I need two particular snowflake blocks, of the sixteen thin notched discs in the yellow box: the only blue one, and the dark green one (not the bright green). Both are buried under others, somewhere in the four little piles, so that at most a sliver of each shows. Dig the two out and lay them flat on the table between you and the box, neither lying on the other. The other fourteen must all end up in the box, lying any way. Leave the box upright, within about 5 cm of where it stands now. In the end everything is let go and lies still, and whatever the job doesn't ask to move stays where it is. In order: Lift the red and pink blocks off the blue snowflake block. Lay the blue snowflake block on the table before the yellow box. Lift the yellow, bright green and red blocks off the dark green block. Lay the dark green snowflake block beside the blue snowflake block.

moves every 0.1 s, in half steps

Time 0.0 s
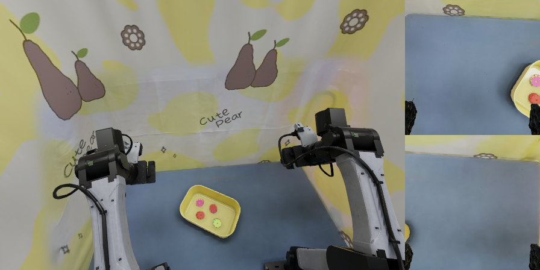C545 R579630345491589545599502514094 L441629333496590544599499512094

L518514502496510504464
L534528502491520505464
L554546502487526507481
L564550505489528509500
L556540506495524509500
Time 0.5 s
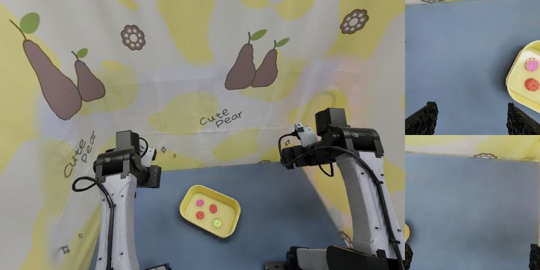C545 R579630345491589545599502514094 L448637333500593536600500500059

L553536508499520510500
L553534508503518508500
L558534507503518508500
L559536509503518506500
L559536511503516506500
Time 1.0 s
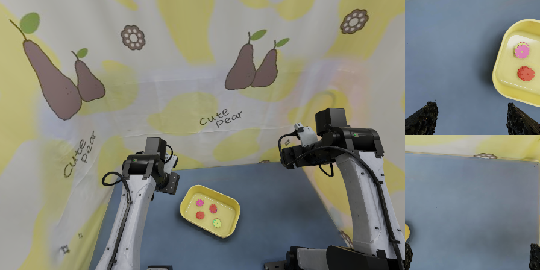C545 R579630345491589545599502514094 L463649333501596528598505480059

L559538511501516506500
L561540513501516506500
L563546515499516506500
L563552515495514506500
L563556515493514505500
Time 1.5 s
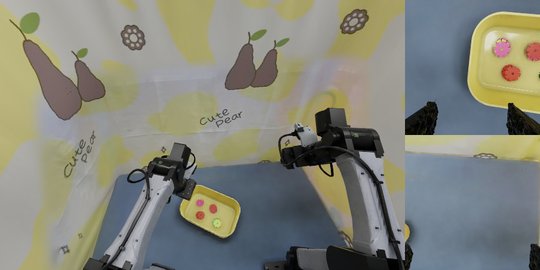C545 R579630345491589545599502514094 L476659333502597524594507465059

L563558515493514505500
L563556515495516506500
L565556513495516506500
L567558514495518507500
L565556513493516507500
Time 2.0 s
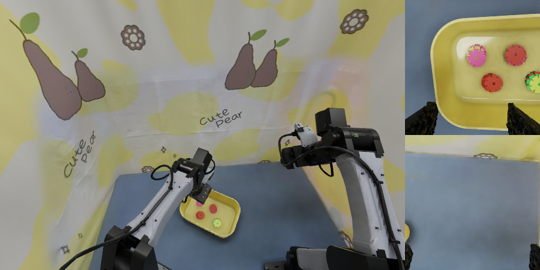C545 R579630345491589545599502514094 L490670335501598518587508452059

L563560511493516507500
L561562509493516505500
L561560509493518505500
L551566508493518505500
L538568504493518505500
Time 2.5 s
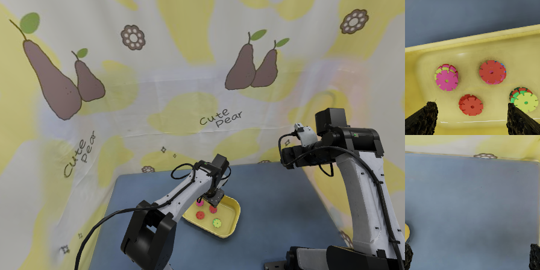C545 R579630345491589545599502514094 L502682336499599512580508441059

L528562503493518505500
L522554501494518503500
L516538500496514504500
L511534495498510502500
L507532493498506502500
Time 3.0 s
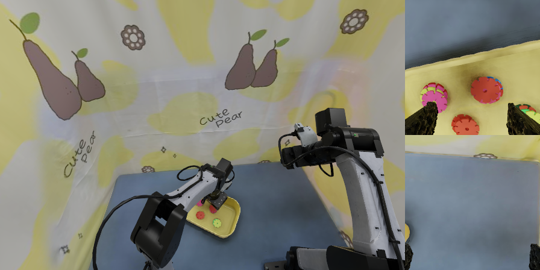C545 R579630345491589545599502514094 L505690337498599510576508436059

L505534493
L503532492
L503532494
L503530492
L503530492
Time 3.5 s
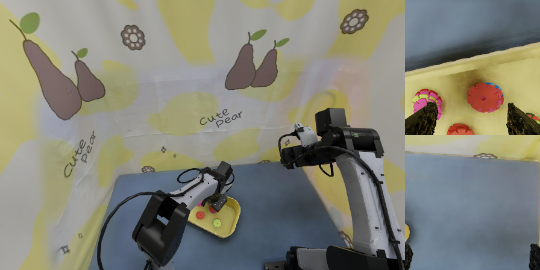C545 R579630345491589545599502514094 L505694337498599511576508436059

L503528492
L503522492
L501518494
L501514492
L499514492
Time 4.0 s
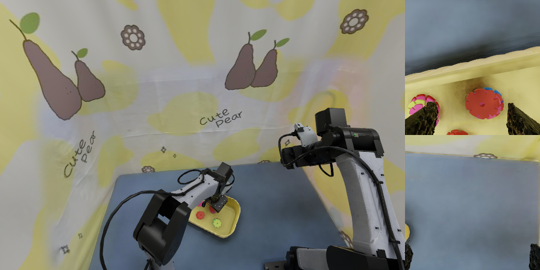C545 R579630345491589545599502514094 L505696337499599511576508435059

L499514490496504504500
L499514490496504504500
L499514490496504504500
L499514490496504504500
L499514490496504504500
L499512490
L499506494
hold
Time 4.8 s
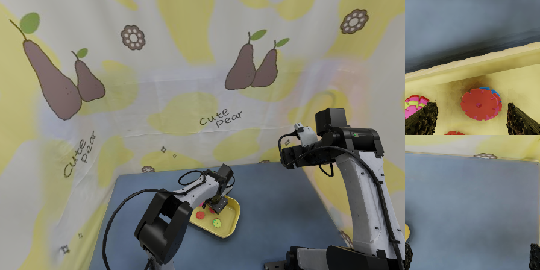C545 R579630345491589545599502514094 L505697336498600510575508434059

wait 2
L501502494498500500500
L503506488496502500500
L504508484494502499500
L506508483494502499500
L506508483494502499500
L502512484492502499500
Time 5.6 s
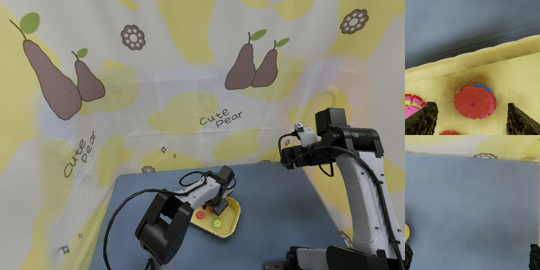C545 R579630345491589545599502514094 L506698334497600508573508433059

L500516486492500501500
L499516490492500501500
L499518490492500501500
L499518490492500501500
L499516490492500501500
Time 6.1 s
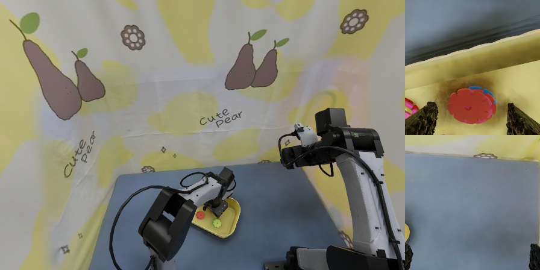C545 R579630345491589545599502514094 L505701333495600505573507432059

L499516490492500501500
L499516490492500501500
L499518490492500501500
L500500500500500500500
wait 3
L502500498498500500486
L502500498498500500486
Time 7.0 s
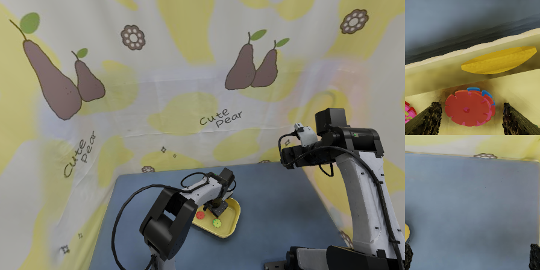C545 R579630345491589545599502514094 L505702332494600504573507432049

L500500500500500500492
hold
hold
hold
L500500498498500500481
L500500498498500500481
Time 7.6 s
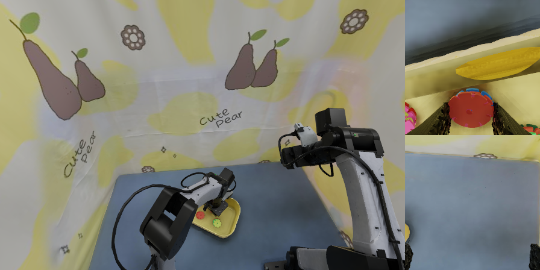C545 R579630345491589545599502514094 L505702332494600504573507432034

L500500500500500500490
L500500500500500500494
L500500500500500500494
L500500500500500500494
L500460500500500500504
L500420500
L481416510500498500500
L460420516
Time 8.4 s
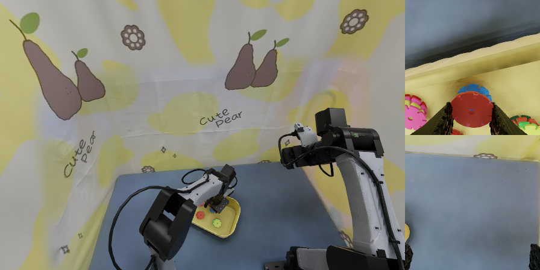C545 R579630345491589545599502514094 L506697334495600505572507431032

L430446516498496502500
L411462522496494502500
L427468520
L446484512
L461496506
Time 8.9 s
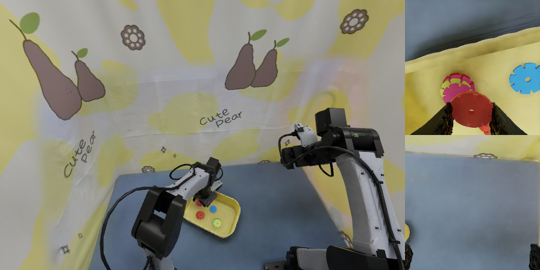C545 R579630345491589545599502514094 L494695339493600503575507434032

L468506502
L471508509
L480502514504500496500
L488502513506500497500
L495504511504498496500
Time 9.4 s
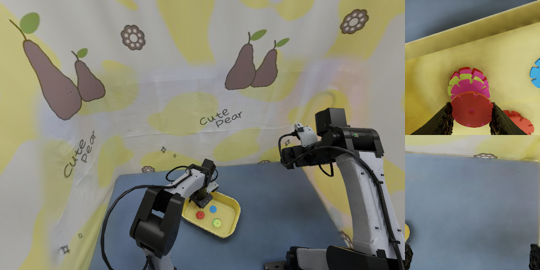C545 R579630345491589545599502514094 L489699338492600502573507432032

L495510507
L495510506
L494514503
L494518503
L493512505
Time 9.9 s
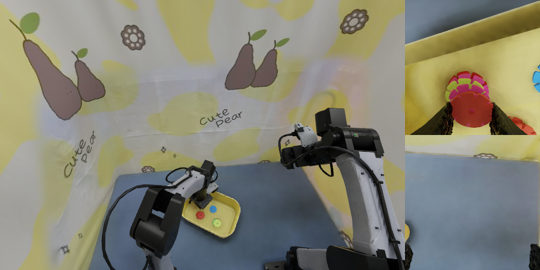C545 R579630345491589545599502514094 L489700338493600503573507432032

L494512503
L494512503
L494512503
L494512503
L494512503
L494512503
L494512503
L494512503
L494500503500496500514
L494488503500496500510
L494464503500498500506
L494438503
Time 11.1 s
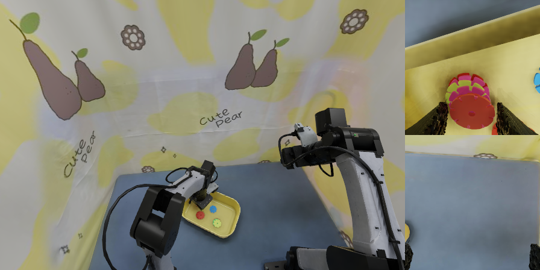C545 R579630345491589545599502514094 L489700339493600503573507432042

L520424498501498494507
L545416491501498488507
L544428483501496488505
L558448472500496486500
L560462471500494484500
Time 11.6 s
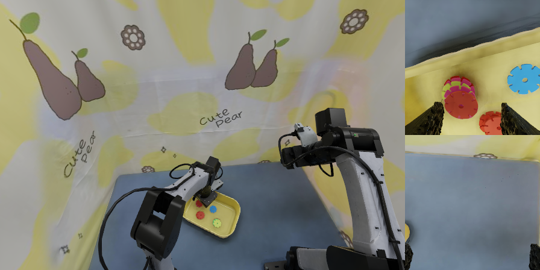C545 R579630345491589545599502514094 L496694339495600504573506431049

L561470473500494484500
L555472478502494484500
L538472486502494486500
L527482493503492488500
L521488494503494488500
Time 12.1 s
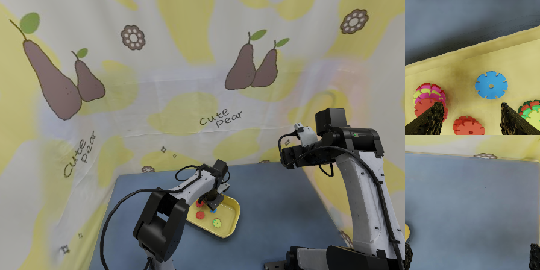C545 R579630345491589545599502514094 L502695336498600503573503432049

L521494492503494490500
L521496492503496490500
L521496494503496490500
L519498496503496490500
L519500494501496492500
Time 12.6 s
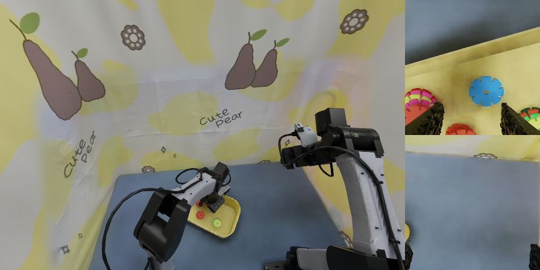C545 R579630345491589545599502514094 L503697335499600504573503432049

L519496496501496492500
L519494496501496492500
L515492496499496492500
L513492493499496494500
L513492493499498494500
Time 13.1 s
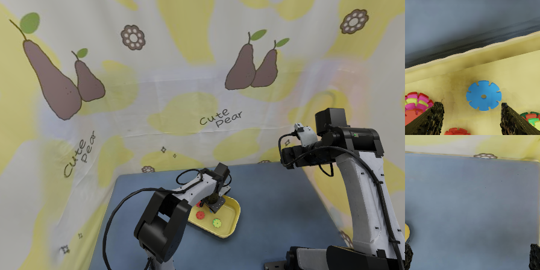C545 R579630345491589545599502514094 L504698335500600505574503433049

L511492493499498494500
L511492493499498494500
L511490495499498494500
L511490495499498494500
L513490495499498494500
L511490495499498494500
L513490495499498494500
L513490495499498494500
L511490495499498494500
L513490495499498494500
L511490495499498494500
L511490495499498494500
L513490495499498494500
L513490495499498494500
L511490495499498494500
L511490495499498494500
L511490495499498494500
L511490495499498494500
L513490495499498494500
L511490495499498494500
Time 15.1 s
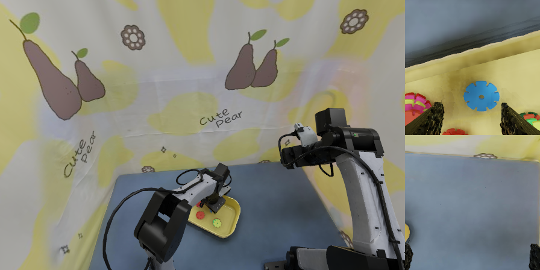C545 R579630345491589545599502514094 L504698334501600504574502433049

L508490497
L506490499
L506490499
L506490499
L509494495
L511498491498500500500
L511500489
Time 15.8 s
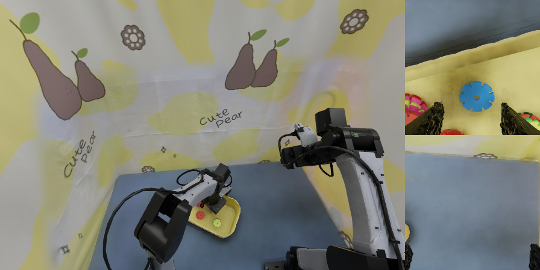C545 R579630345491589545599502514094 L505698334501600503574501432049

L507506491496502502500
L501512492
L499514492494498503500
L497518492492498503500
L497520492492498503500
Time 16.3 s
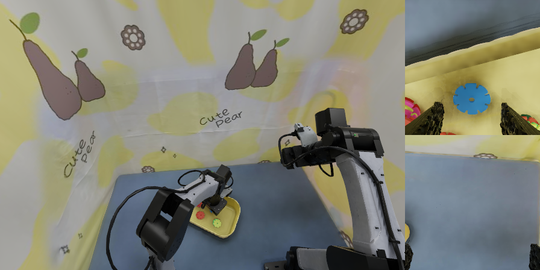C545 R579630345491589545599502514094 L505699333500600502573501432049

L499518492494500503500
L499516492494500503500
L497518492492500503500
L497518492492500503500
L497520492492500503500
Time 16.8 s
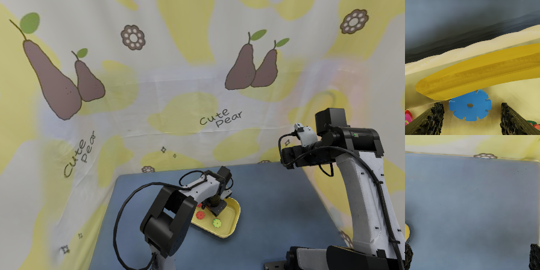C545 R579630345491589545599502514094 L505703332498600499573500432049

L500500500500500500500
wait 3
L498500498500500500495
L500500498500500500495
hold
hold
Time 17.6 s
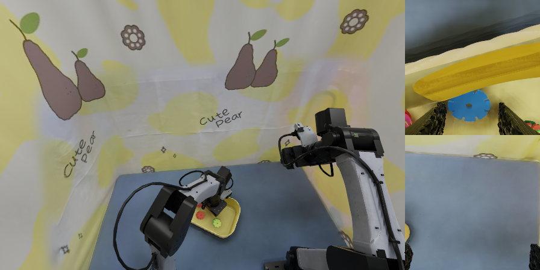C545 R579630345491589545599502514094 L505703332499600498573500432045

hold
hold
L498500500500500502481
L498500500500500502481
L496500500500500502490
L496500502500500502495
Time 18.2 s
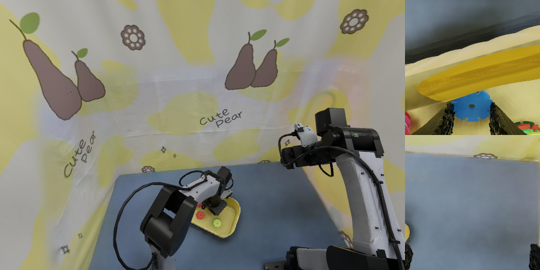C545 R579630345491589545599502514094 L505703332499600498573500432032

L498500502500500502495
L498500502500500502495
L498460502502500502505
L498420502
L498402502
L498392504
L493418495
L487446486
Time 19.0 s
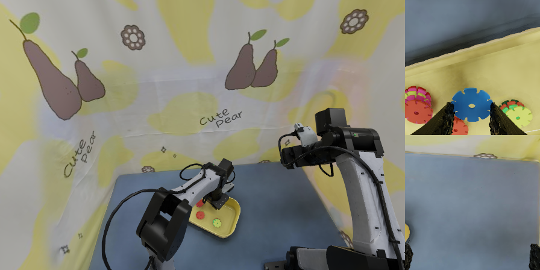C545 R579630345491589545599502514094 L507692334500600500573500432032

L485466486
L489470491
L493470495
L494470497
L494470497
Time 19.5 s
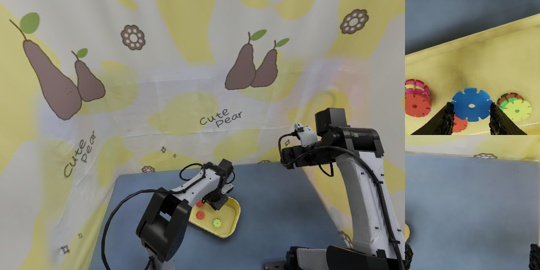C545 R579630345491589545599502514094 L506692332498600498573500432032

L494470497
L496470500
L498472502
L498474502
L498474502
L498474502
L498474502
L498474502
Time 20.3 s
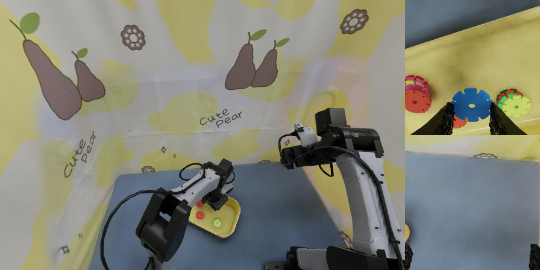C545 R579630345491589545599502514094 L505691332498600497573500432032

L498474502
L500478502
L500488502
hold
hold
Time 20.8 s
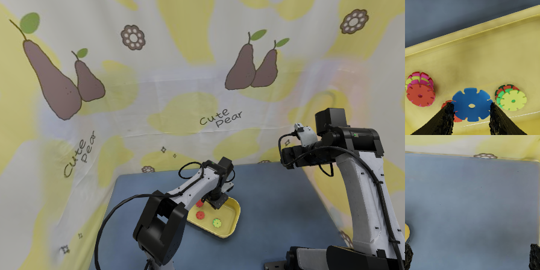C545 R579630345491589545599502514094 L506688332499600499573500432032

hold
hold
L501480492498506500500
L504458482498514500500
L509454455500520500500
L514458429500522500500
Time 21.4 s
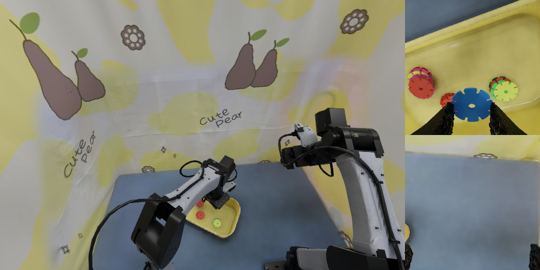C545 R579630345491589545599502514094 L508682329500600500569500428032

L509472421498520502500
L504496412493518505500
L500514407491516507500
L502520408491514507500
L504516408493512505500
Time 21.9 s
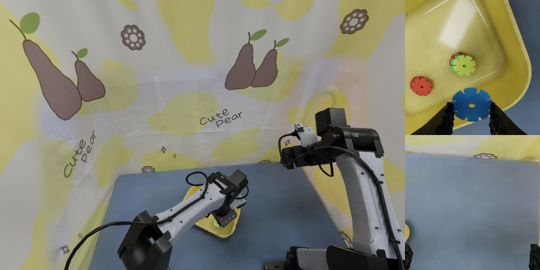C545 R579630345491589545599502514094 L512678313500600500557500418032

L506512410496510504500
L504512412496510504500
L504516412496508504500
L504518412498508504500
L504520416497508506500
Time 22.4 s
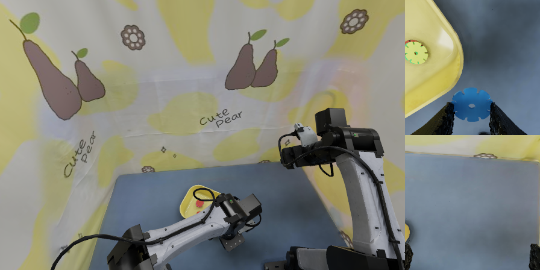C545 R579630345491589545599502514094 L516678295500600500547500412032

L502542428497508506500
L501564440498508504500
L499574454498506504500
L511580477500510498500
L519580496503510492500
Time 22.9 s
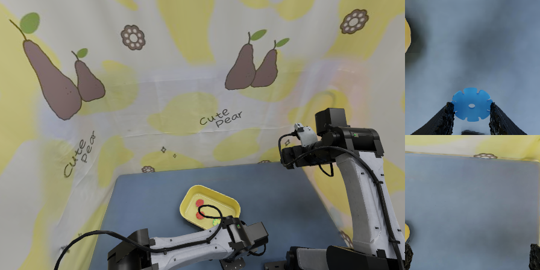C545 R579630345491589545599502514094 L515687283495600498540500408032

L518576504503510494500
L516574504502510496500
L516568504502508496500
L511564505502506496500
L509558505
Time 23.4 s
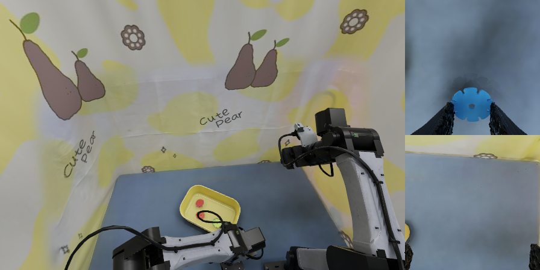C545 R579630345491589545599502514094 L516697283498600499538500408032

L509550505
L506548505
L504542504
L500542502
L498544502
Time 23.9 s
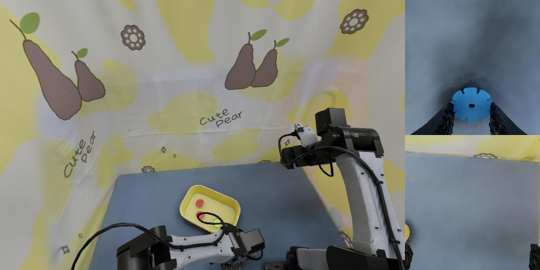C545 R579630345491589545599502514094 L517700283499600499538500408032

L496546502
L496540502500504504500
L498534502
L498528502
L496526502
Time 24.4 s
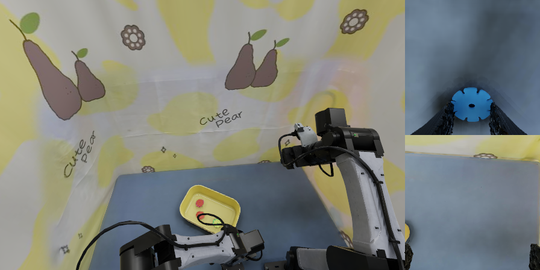C545 R579630345491589545599502514094 L517703283499600499538500408032

L496526502
L496526502
L496526502
L496526502
L496526502
L494522501
L494520501
L492520501
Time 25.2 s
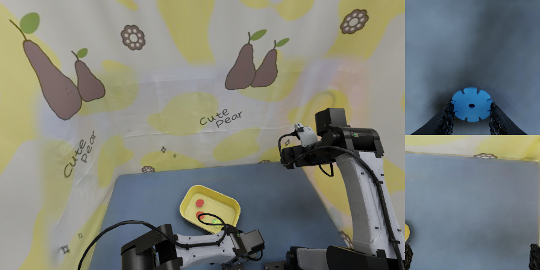C545 R579630345491589545599502514094 L517703283499600499537500407032

L492504501500502504514
L492488501500502504511
L492464499500500502506
L496442498
L498402500498488498516
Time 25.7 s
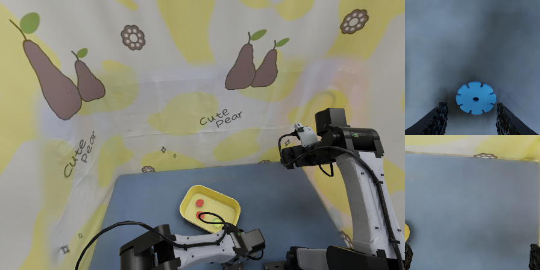C545 R579630345491589545599502514094 L518700284498600501536502407046

L498372500497478494516
L484372530497468494509
L470386555492462497500
L457430574490462501500
L460464572490468501500
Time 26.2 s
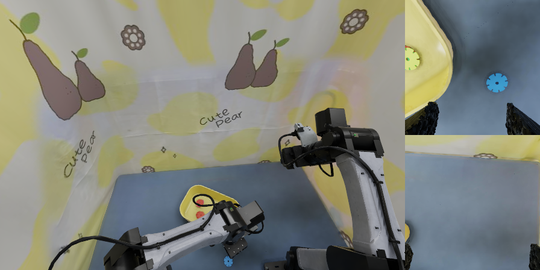C545 R579630345491589545599502514094 L518679297505600504555501416057

L466488567488476501500
L481494542490488501500
L491498547490488497500
L492502555491488495500
L489504575493482491500
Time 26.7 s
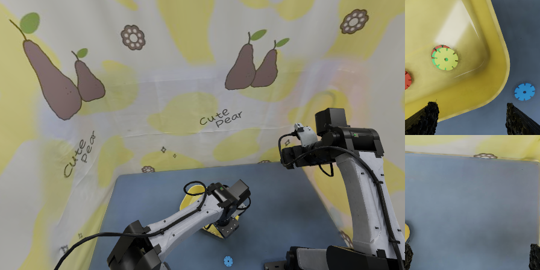C545 R579630345491589545599502514094 L512680309503600502566499425057

L498502556495486491500
L506522539497488490500
L513538530497488488500
L513550530498484486500
L505556525495482489500
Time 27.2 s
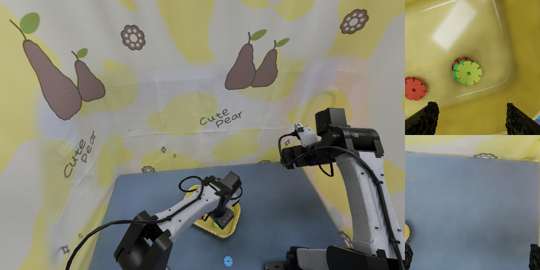C545 R579630345491589545599502514094 L509685316504600500572497431057

L508548517497488490500
L513538512499492490500
L511534505499494490500
L509530505497494492500
L508528503497494492500
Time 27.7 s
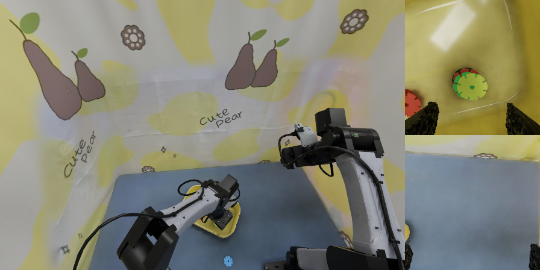C545 R579630345491589545599502514094 L510691318506600501573497432058

L508526503497494494500
L506526501495494493500
L506526501495494493500
L504522500495494493500
L504516500495494493500
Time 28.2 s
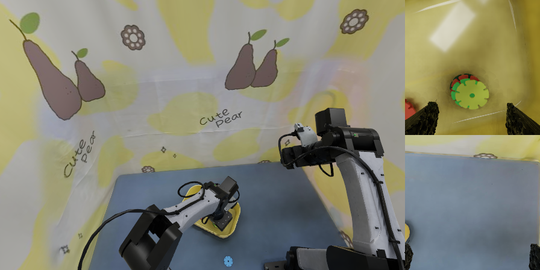C545 R579630345491589545599502514094 L510695318506600501573496432058

L506510501497494494500
L504510498497494494500
L504510498494494495500
L502508498494494495500
L504508498494494495500
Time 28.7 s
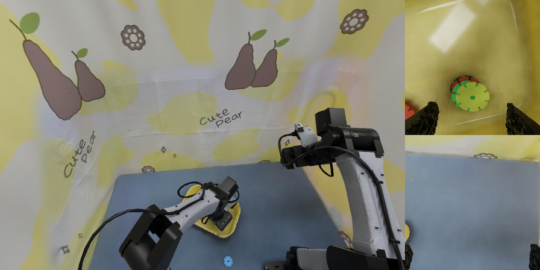C545 R579630345491589545599502514094 L510695318507600502574496432058

L504508498494494495500
L504508498494494495500
L504506498494494495500
L504506498494494495500
L504506498496496496500
L504504500496496496500
L502504500496496496500
L502504500496496496500
L502504500496496496500
L502504500
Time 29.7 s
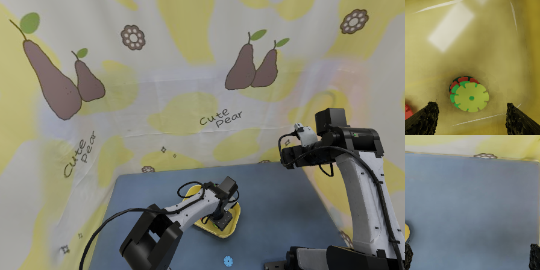C545 R579630345491589545599502514094 L510695318507600501574495433058

L502504500
L502504498
L502504498
L500504496
L500504498
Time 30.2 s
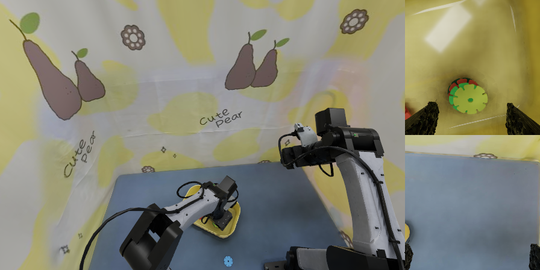C545 R579630345491589545599502514094 L510696318509600500575493434058

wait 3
L496508500
L492512501498498504500
L492512501496498504500
L494514499495498506500
L494514499496498504500
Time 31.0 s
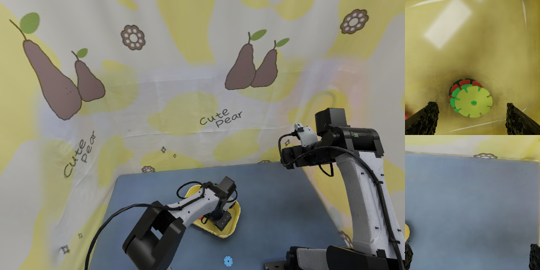C545 R579630345491589545599502514094 L509698318507600497576493435058

L496512498496500504500
L496512498496500504500
L496514496495500506500
L496512496496500504500
L496512496496500504500
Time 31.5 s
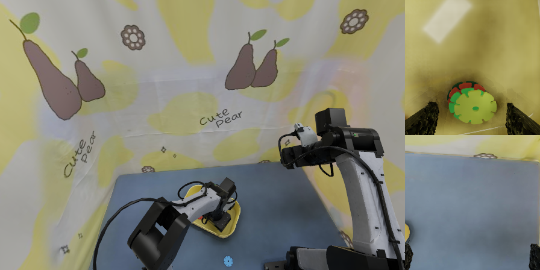C545 R579630345491589545599502514094 L508701317505600494577493436058

L496512496496500504500
L496514496495500506500
L495516493495500506500
L495516493493500505500
L500500500500500500500
hold
L500498500
L500496498
L500496500
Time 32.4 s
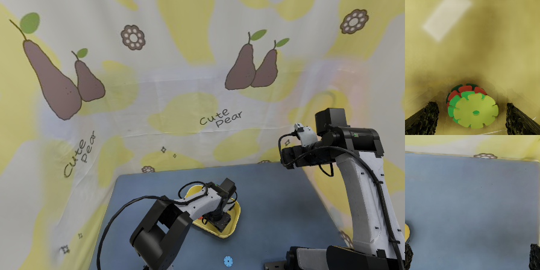C545 R579630345491589545599502514094 L508702317504600493577493436058

L500498500500500500487
L500498500500500500487
L502498498500500500492
hold
hold
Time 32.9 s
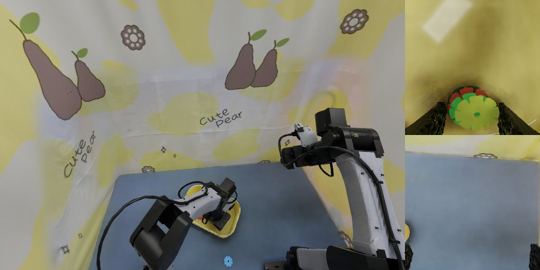C545 R579630345491589545599502514094 L508702317504600494577493437045

hold
L500498498500502500481
L500498498500502500481
L500498498500502500490
L500498498500502500494
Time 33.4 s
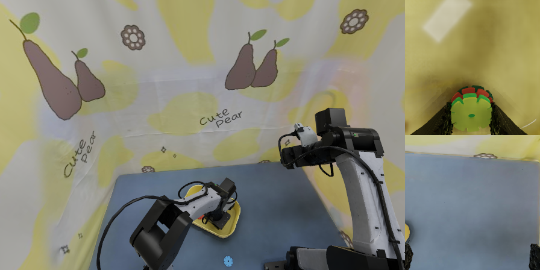C545 R579630345491589545599502514094 L508702317504600494577493437032

L500498498500502500494
L500498498500502500494
L500458498500502500504
L500418498
L501414528
L499422558
L493450547
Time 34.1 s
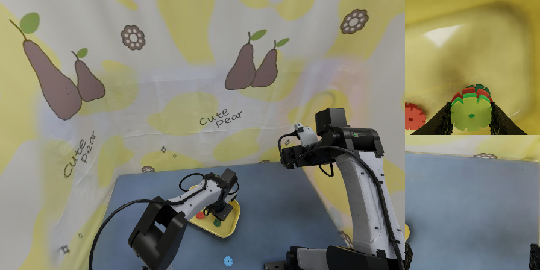C545 R579630345491589545599502514094 L511692324507600497577493437032

L484500532495504506500
L484536516491508507500
L488546519491508505500
L493538525498506502500
L499528528
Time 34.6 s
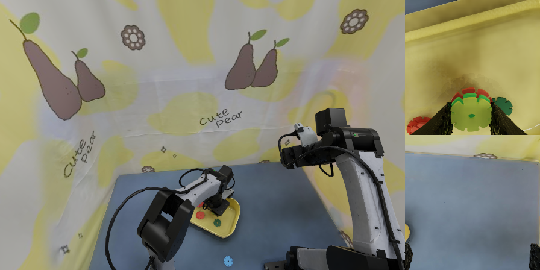C545 R579630345491589545599502514094 L508697327503600492577492436032

L503520525504504498500
L502520518
L500522514
L499522510
L497524508
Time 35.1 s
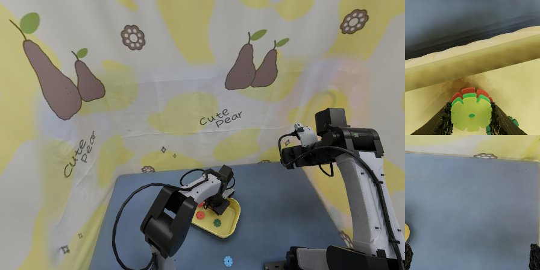C545 R579630345491589545599502514094 L509701330505600494576492435032

L495524506
L495524506
L495518506
L495514506
L492514503
L492514503
L492514503
L494514503
L494514503
L494514503
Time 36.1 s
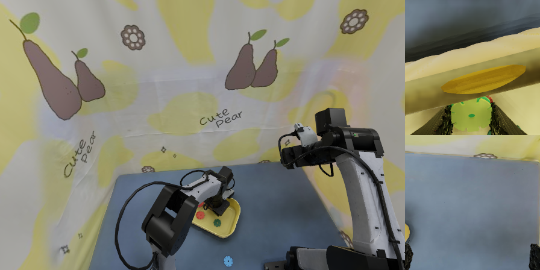C545 R579630345491589545599502514094 L509702330505600494576492435032

L494500503500502502514
L494486503500502502510
L492462503500502502506
L489440509
L492418497510500503508
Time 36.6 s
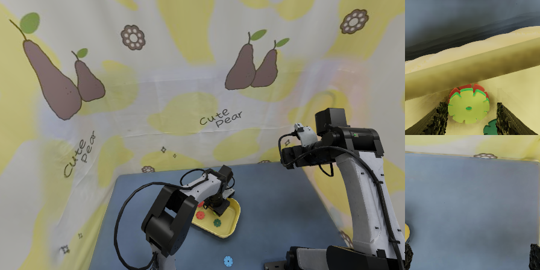C545 R579630345491589545599502514094 L510700330506599492575490435043

L496402479518500504508
L497424459522500504505
L498454449520500504500
L492490447513496508500
L492502465513494508500
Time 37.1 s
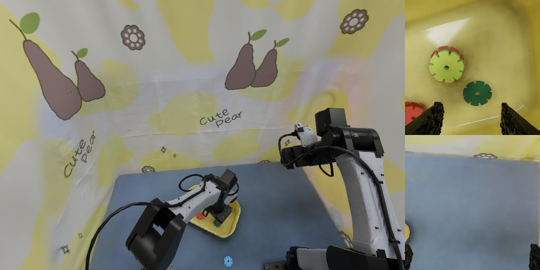C545 R579630345491589545599502514094 L510693322506600498574494433049

L497500488516494504500
L502492504518494498500
L505492513516496498500
L505492513514496498500
L505494513514498498500
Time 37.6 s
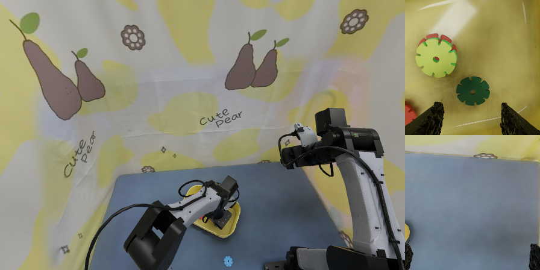C545 R579630345491589545599502514094 L509697318504600499575497434049

L503498508512498497500
L503496506512498499500
L505490511512498499500
L505484513512498499500
L503484510512498499500
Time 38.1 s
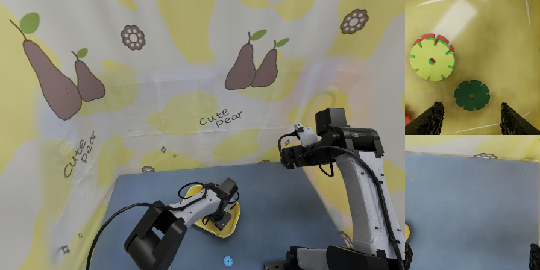C545 R579630345491589545599502514094 L509699318504600500575497434049

L503484510510498499500
L501484510510498499500
L503482510510498499500
L503482510510498499500
L503482510510498499500
L501482510510498499500
L503482510510498499500
L503482508510500499500
L503482508510500499500
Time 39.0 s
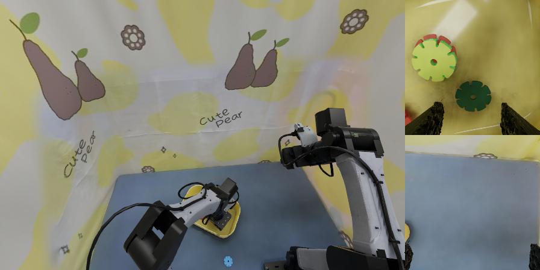C545 R579630345491589545599502514094 L509699318504600501576497435049

L503484508510500499500
L503484508508500499500
L503484506508500499500
L501484506508500499500
L501484506508500499500
L501484506508500499500
L501484506508500499500
L501484506508500499500
L501486506506500499500
L502492504
hold
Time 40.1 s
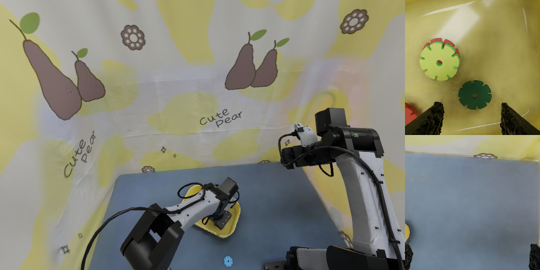C545 R579630345491589545599502514094 L509696319505600504575499434049

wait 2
L504504498
L506510497500502502500
L509512495
L502516496496502504500
L496522496493500507500
L494526495493500507500
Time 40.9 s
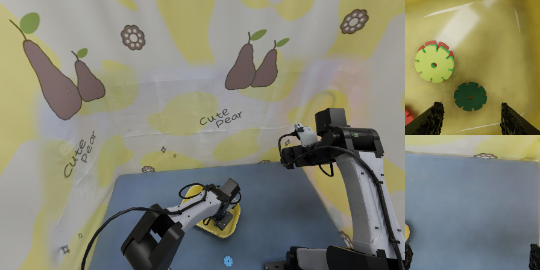C545 R579630345491589545599502514094 L510697319505600505575500433049

L493532493491500509500
L493534493491500509500
L493534493491500509500
L493534493489500509500
L491536491489500511500
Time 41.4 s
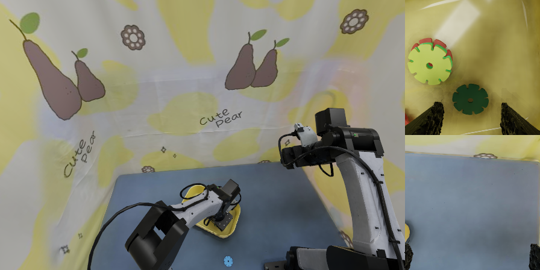C545 R579630345491589545599502514094 L510699318502600502575500433049

L491534491489500509500
L491532491489500509500
L491532491489500509500
L491534491489500509500
L491534491489500509500
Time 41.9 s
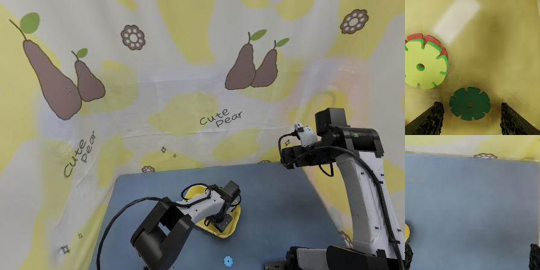C545 R579630345491589545599502514094 L509702317499600499575500433049

L491534489489500509500
L491534489489500509500
L500500500500500500500
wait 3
L500502500500500500495
L500502500500500500495
hold
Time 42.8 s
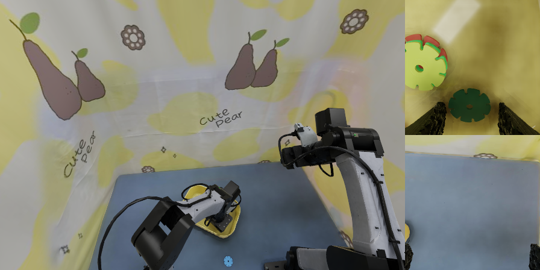C545 R579630345491589545599502514094 L509703317499600499575500433045

hold
hold
hold
L498502498500500502480
L498502498500500500481
L498502498498500502490
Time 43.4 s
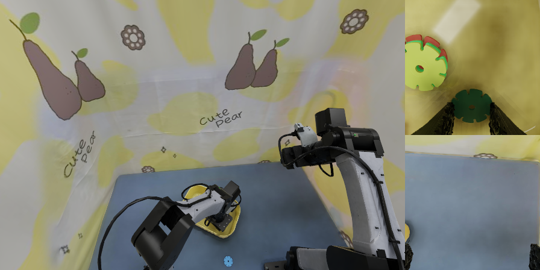C545 R579630345491589545599502514094 L509703317499600499575500433031

L498502498498500500495
L498502498498500500495
L498502498498500500495
L498462498498500502505
L498422498
L500402500
L500400498
L489438487496500504500
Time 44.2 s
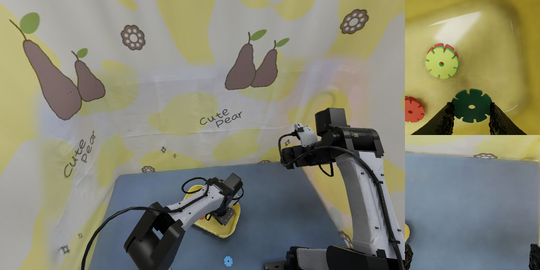C545 R579630345491589545599502514094 L511690320503600503575500433031

L484472480491500507500
L484488480491500507500
L489488487493500505500
L493488489494500503500
L495488491
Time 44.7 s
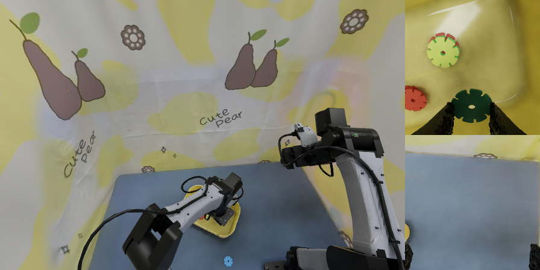C545 R579630345491589545599502514094 L510689318501600501575500433031

L495488491
L497488494
L497488494
L497488494
L497488494
L497488494
L496488496
L498492498
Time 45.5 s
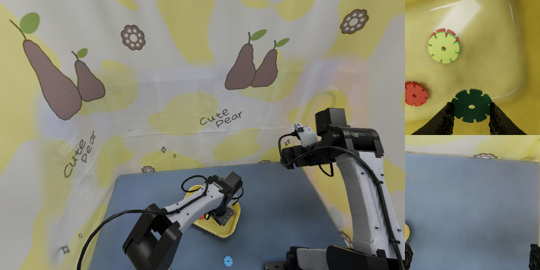C545 R579630345491589545599502514094 L509688318499600500575500433031

L498496498
hold
hold
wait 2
L499474490500508500500
L497452477500518500500
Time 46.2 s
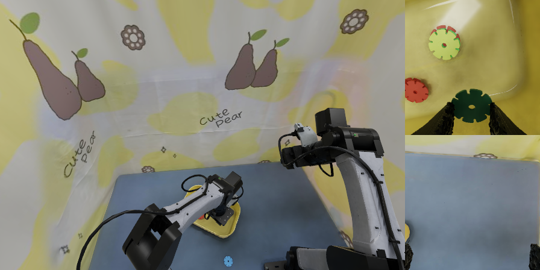C545 R579630345491589545599502514094 L509688318499600499575500433031

L492450451500522500500
L487460424500526500500
L478476407498524502500
L469498398495522507500
L465512397493520509500
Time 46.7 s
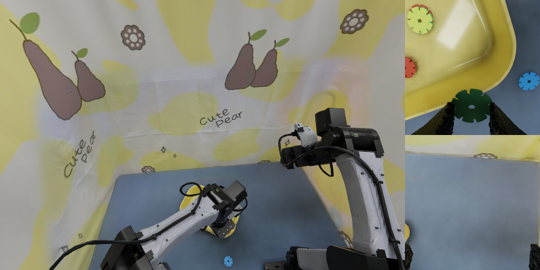C545 R579630345491589545599502514094 L509678304502600502563500422031

L467516400493518507500
L472516428495510507500
L475532439495508506500
L479554439497510506500
L478568429497514506500
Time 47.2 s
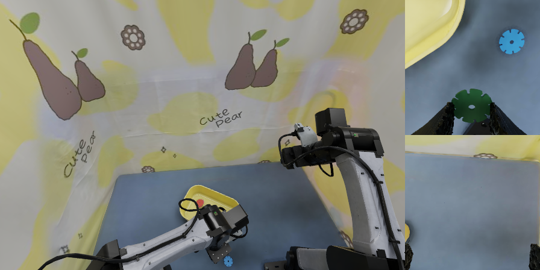C545 R579630345491589545599502514094 L503682288497600499553501415031

L493578455500516500500
L506582483503514494500
L514578502503512492500
L517570506503510492500
L519564508503508492500
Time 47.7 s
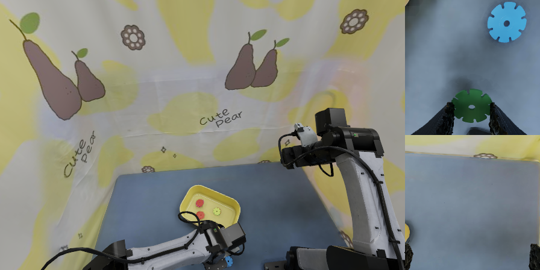C545 R579630345491589545599502514094 L502694283496600498547500412031

L515560506503506494500
L513548506502506496500
L511542505502504496500
L509540505
L504540502
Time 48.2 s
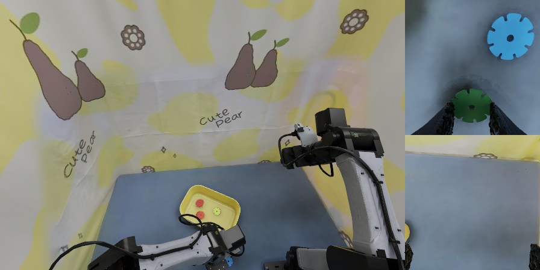C545 R579630345491589545599502514094 L503699284498600499546500411031

L502536500
L500536500
L500538500
L498540500
L500534500
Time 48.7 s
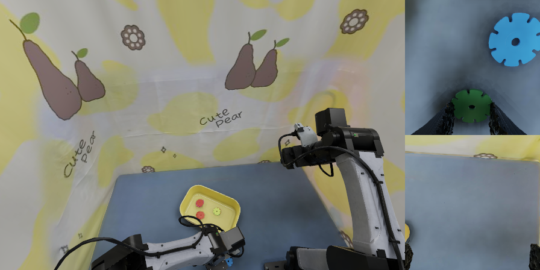C545 R579630345491589545599502514094 L503702284498600499546500411031

L500528500
L500522500
L496522500
L494522499
L494522497
L494522497
L494522497
L494522497
L494522497
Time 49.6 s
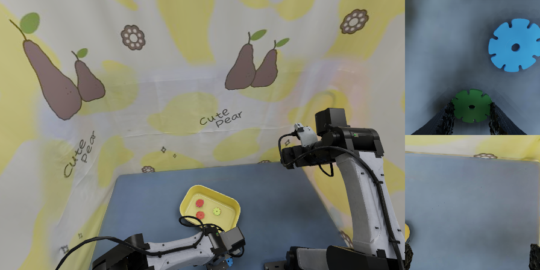C545 R579630345491589545599502514094 L504703284499600499546500411031

L494506497500504502514
L492488497500502502511
L494466495498502502506
L499442494
L501404494498502500509
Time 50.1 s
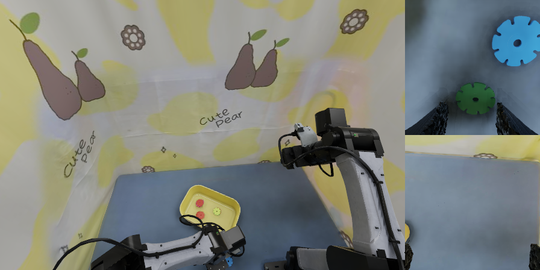C545 R579630345491589545599502514094 L503701285497600501545502411042

L501380494498502498509
L484368496496488502505
L468368496493474507500
L438388517491462509500
L415408541491452509500
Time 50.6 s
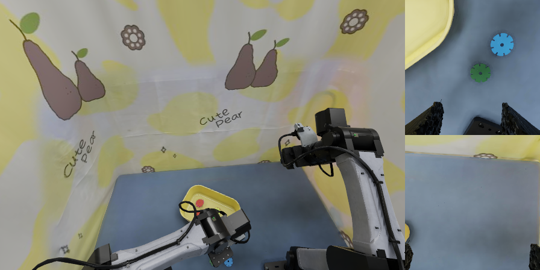C545 R579630345491589545599502514094 L504676290502600503555502417050

L402438549491454509500
L412456544491464507500
L427466538492476503500
L435468543494478501500
L438468547494478499500
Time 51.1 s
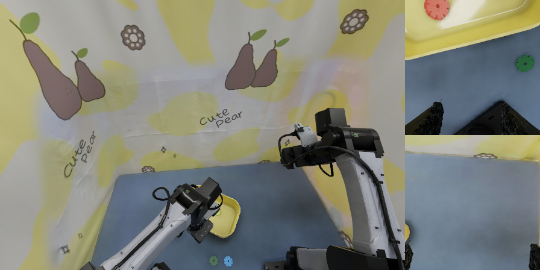C545 R579630345491589545599502514094 L488669303498600501577502436050

L444472548494480499500
L451478543494480499500
L458480535494484499500
L467480528494484497500
L471480523494486497500
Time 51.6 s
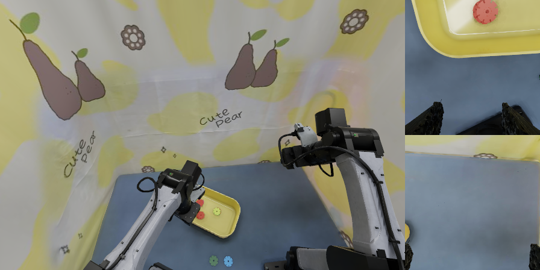C545 R579630345491589545599502514094 L478667313497600501586503450050

L483484510494492497500
L487486507494492497500
L489488505494490497500
L487486507496488498500
L487486507496486496500
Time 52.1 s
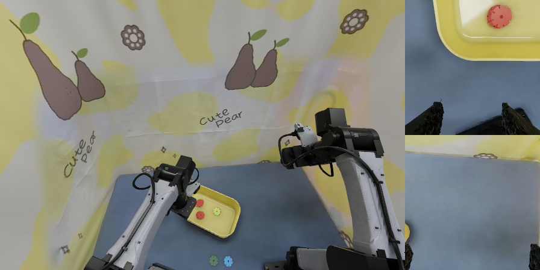C545 R579630345491589545599502514094 L475666316497600500589502454050

L487486507496486496500
L487488507496484498500
L491488505494486497500
L496490502494490497500
L496490498496492496500
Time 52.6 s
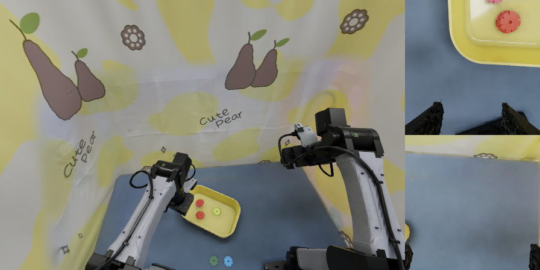C545 R579630345491589545599502514094 L473665318497600500591502460050

L499490494496492496500
L499490494496494496500
L501490492496494496500
L501490492496494496500
L501490492496494496500
L501490492496494496500
L501490492496494496500
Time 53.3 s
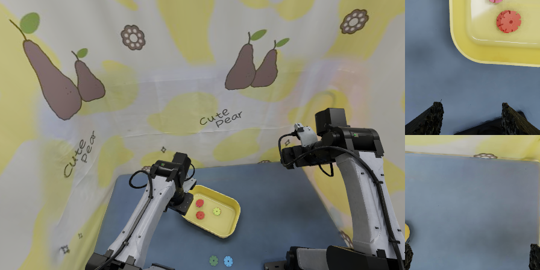C545 R579630345491589545599502514094 L472665318498600500592502461050

L501490494496496498500
L500494496
L500498496
hold
hold
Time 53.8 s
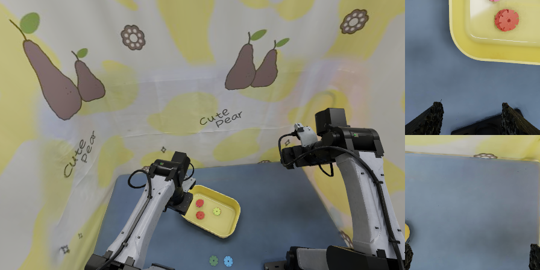C545 R579630345491589545599502514094 L472664318499600499593501462050

hold
hold
hold
hold
hold
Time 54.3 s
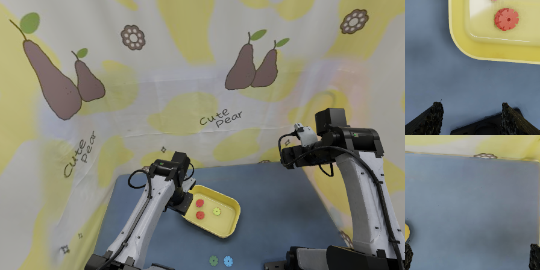C545 R579630345491589545599502514094 L472664317499600498593501462050

hold
hold
hold
hold
hold
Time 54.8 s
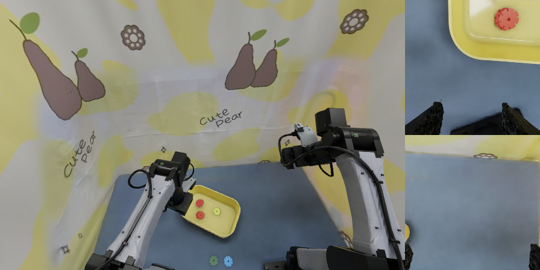C545 R579630345491589545599502514094 L472664317499600498593500462050

done
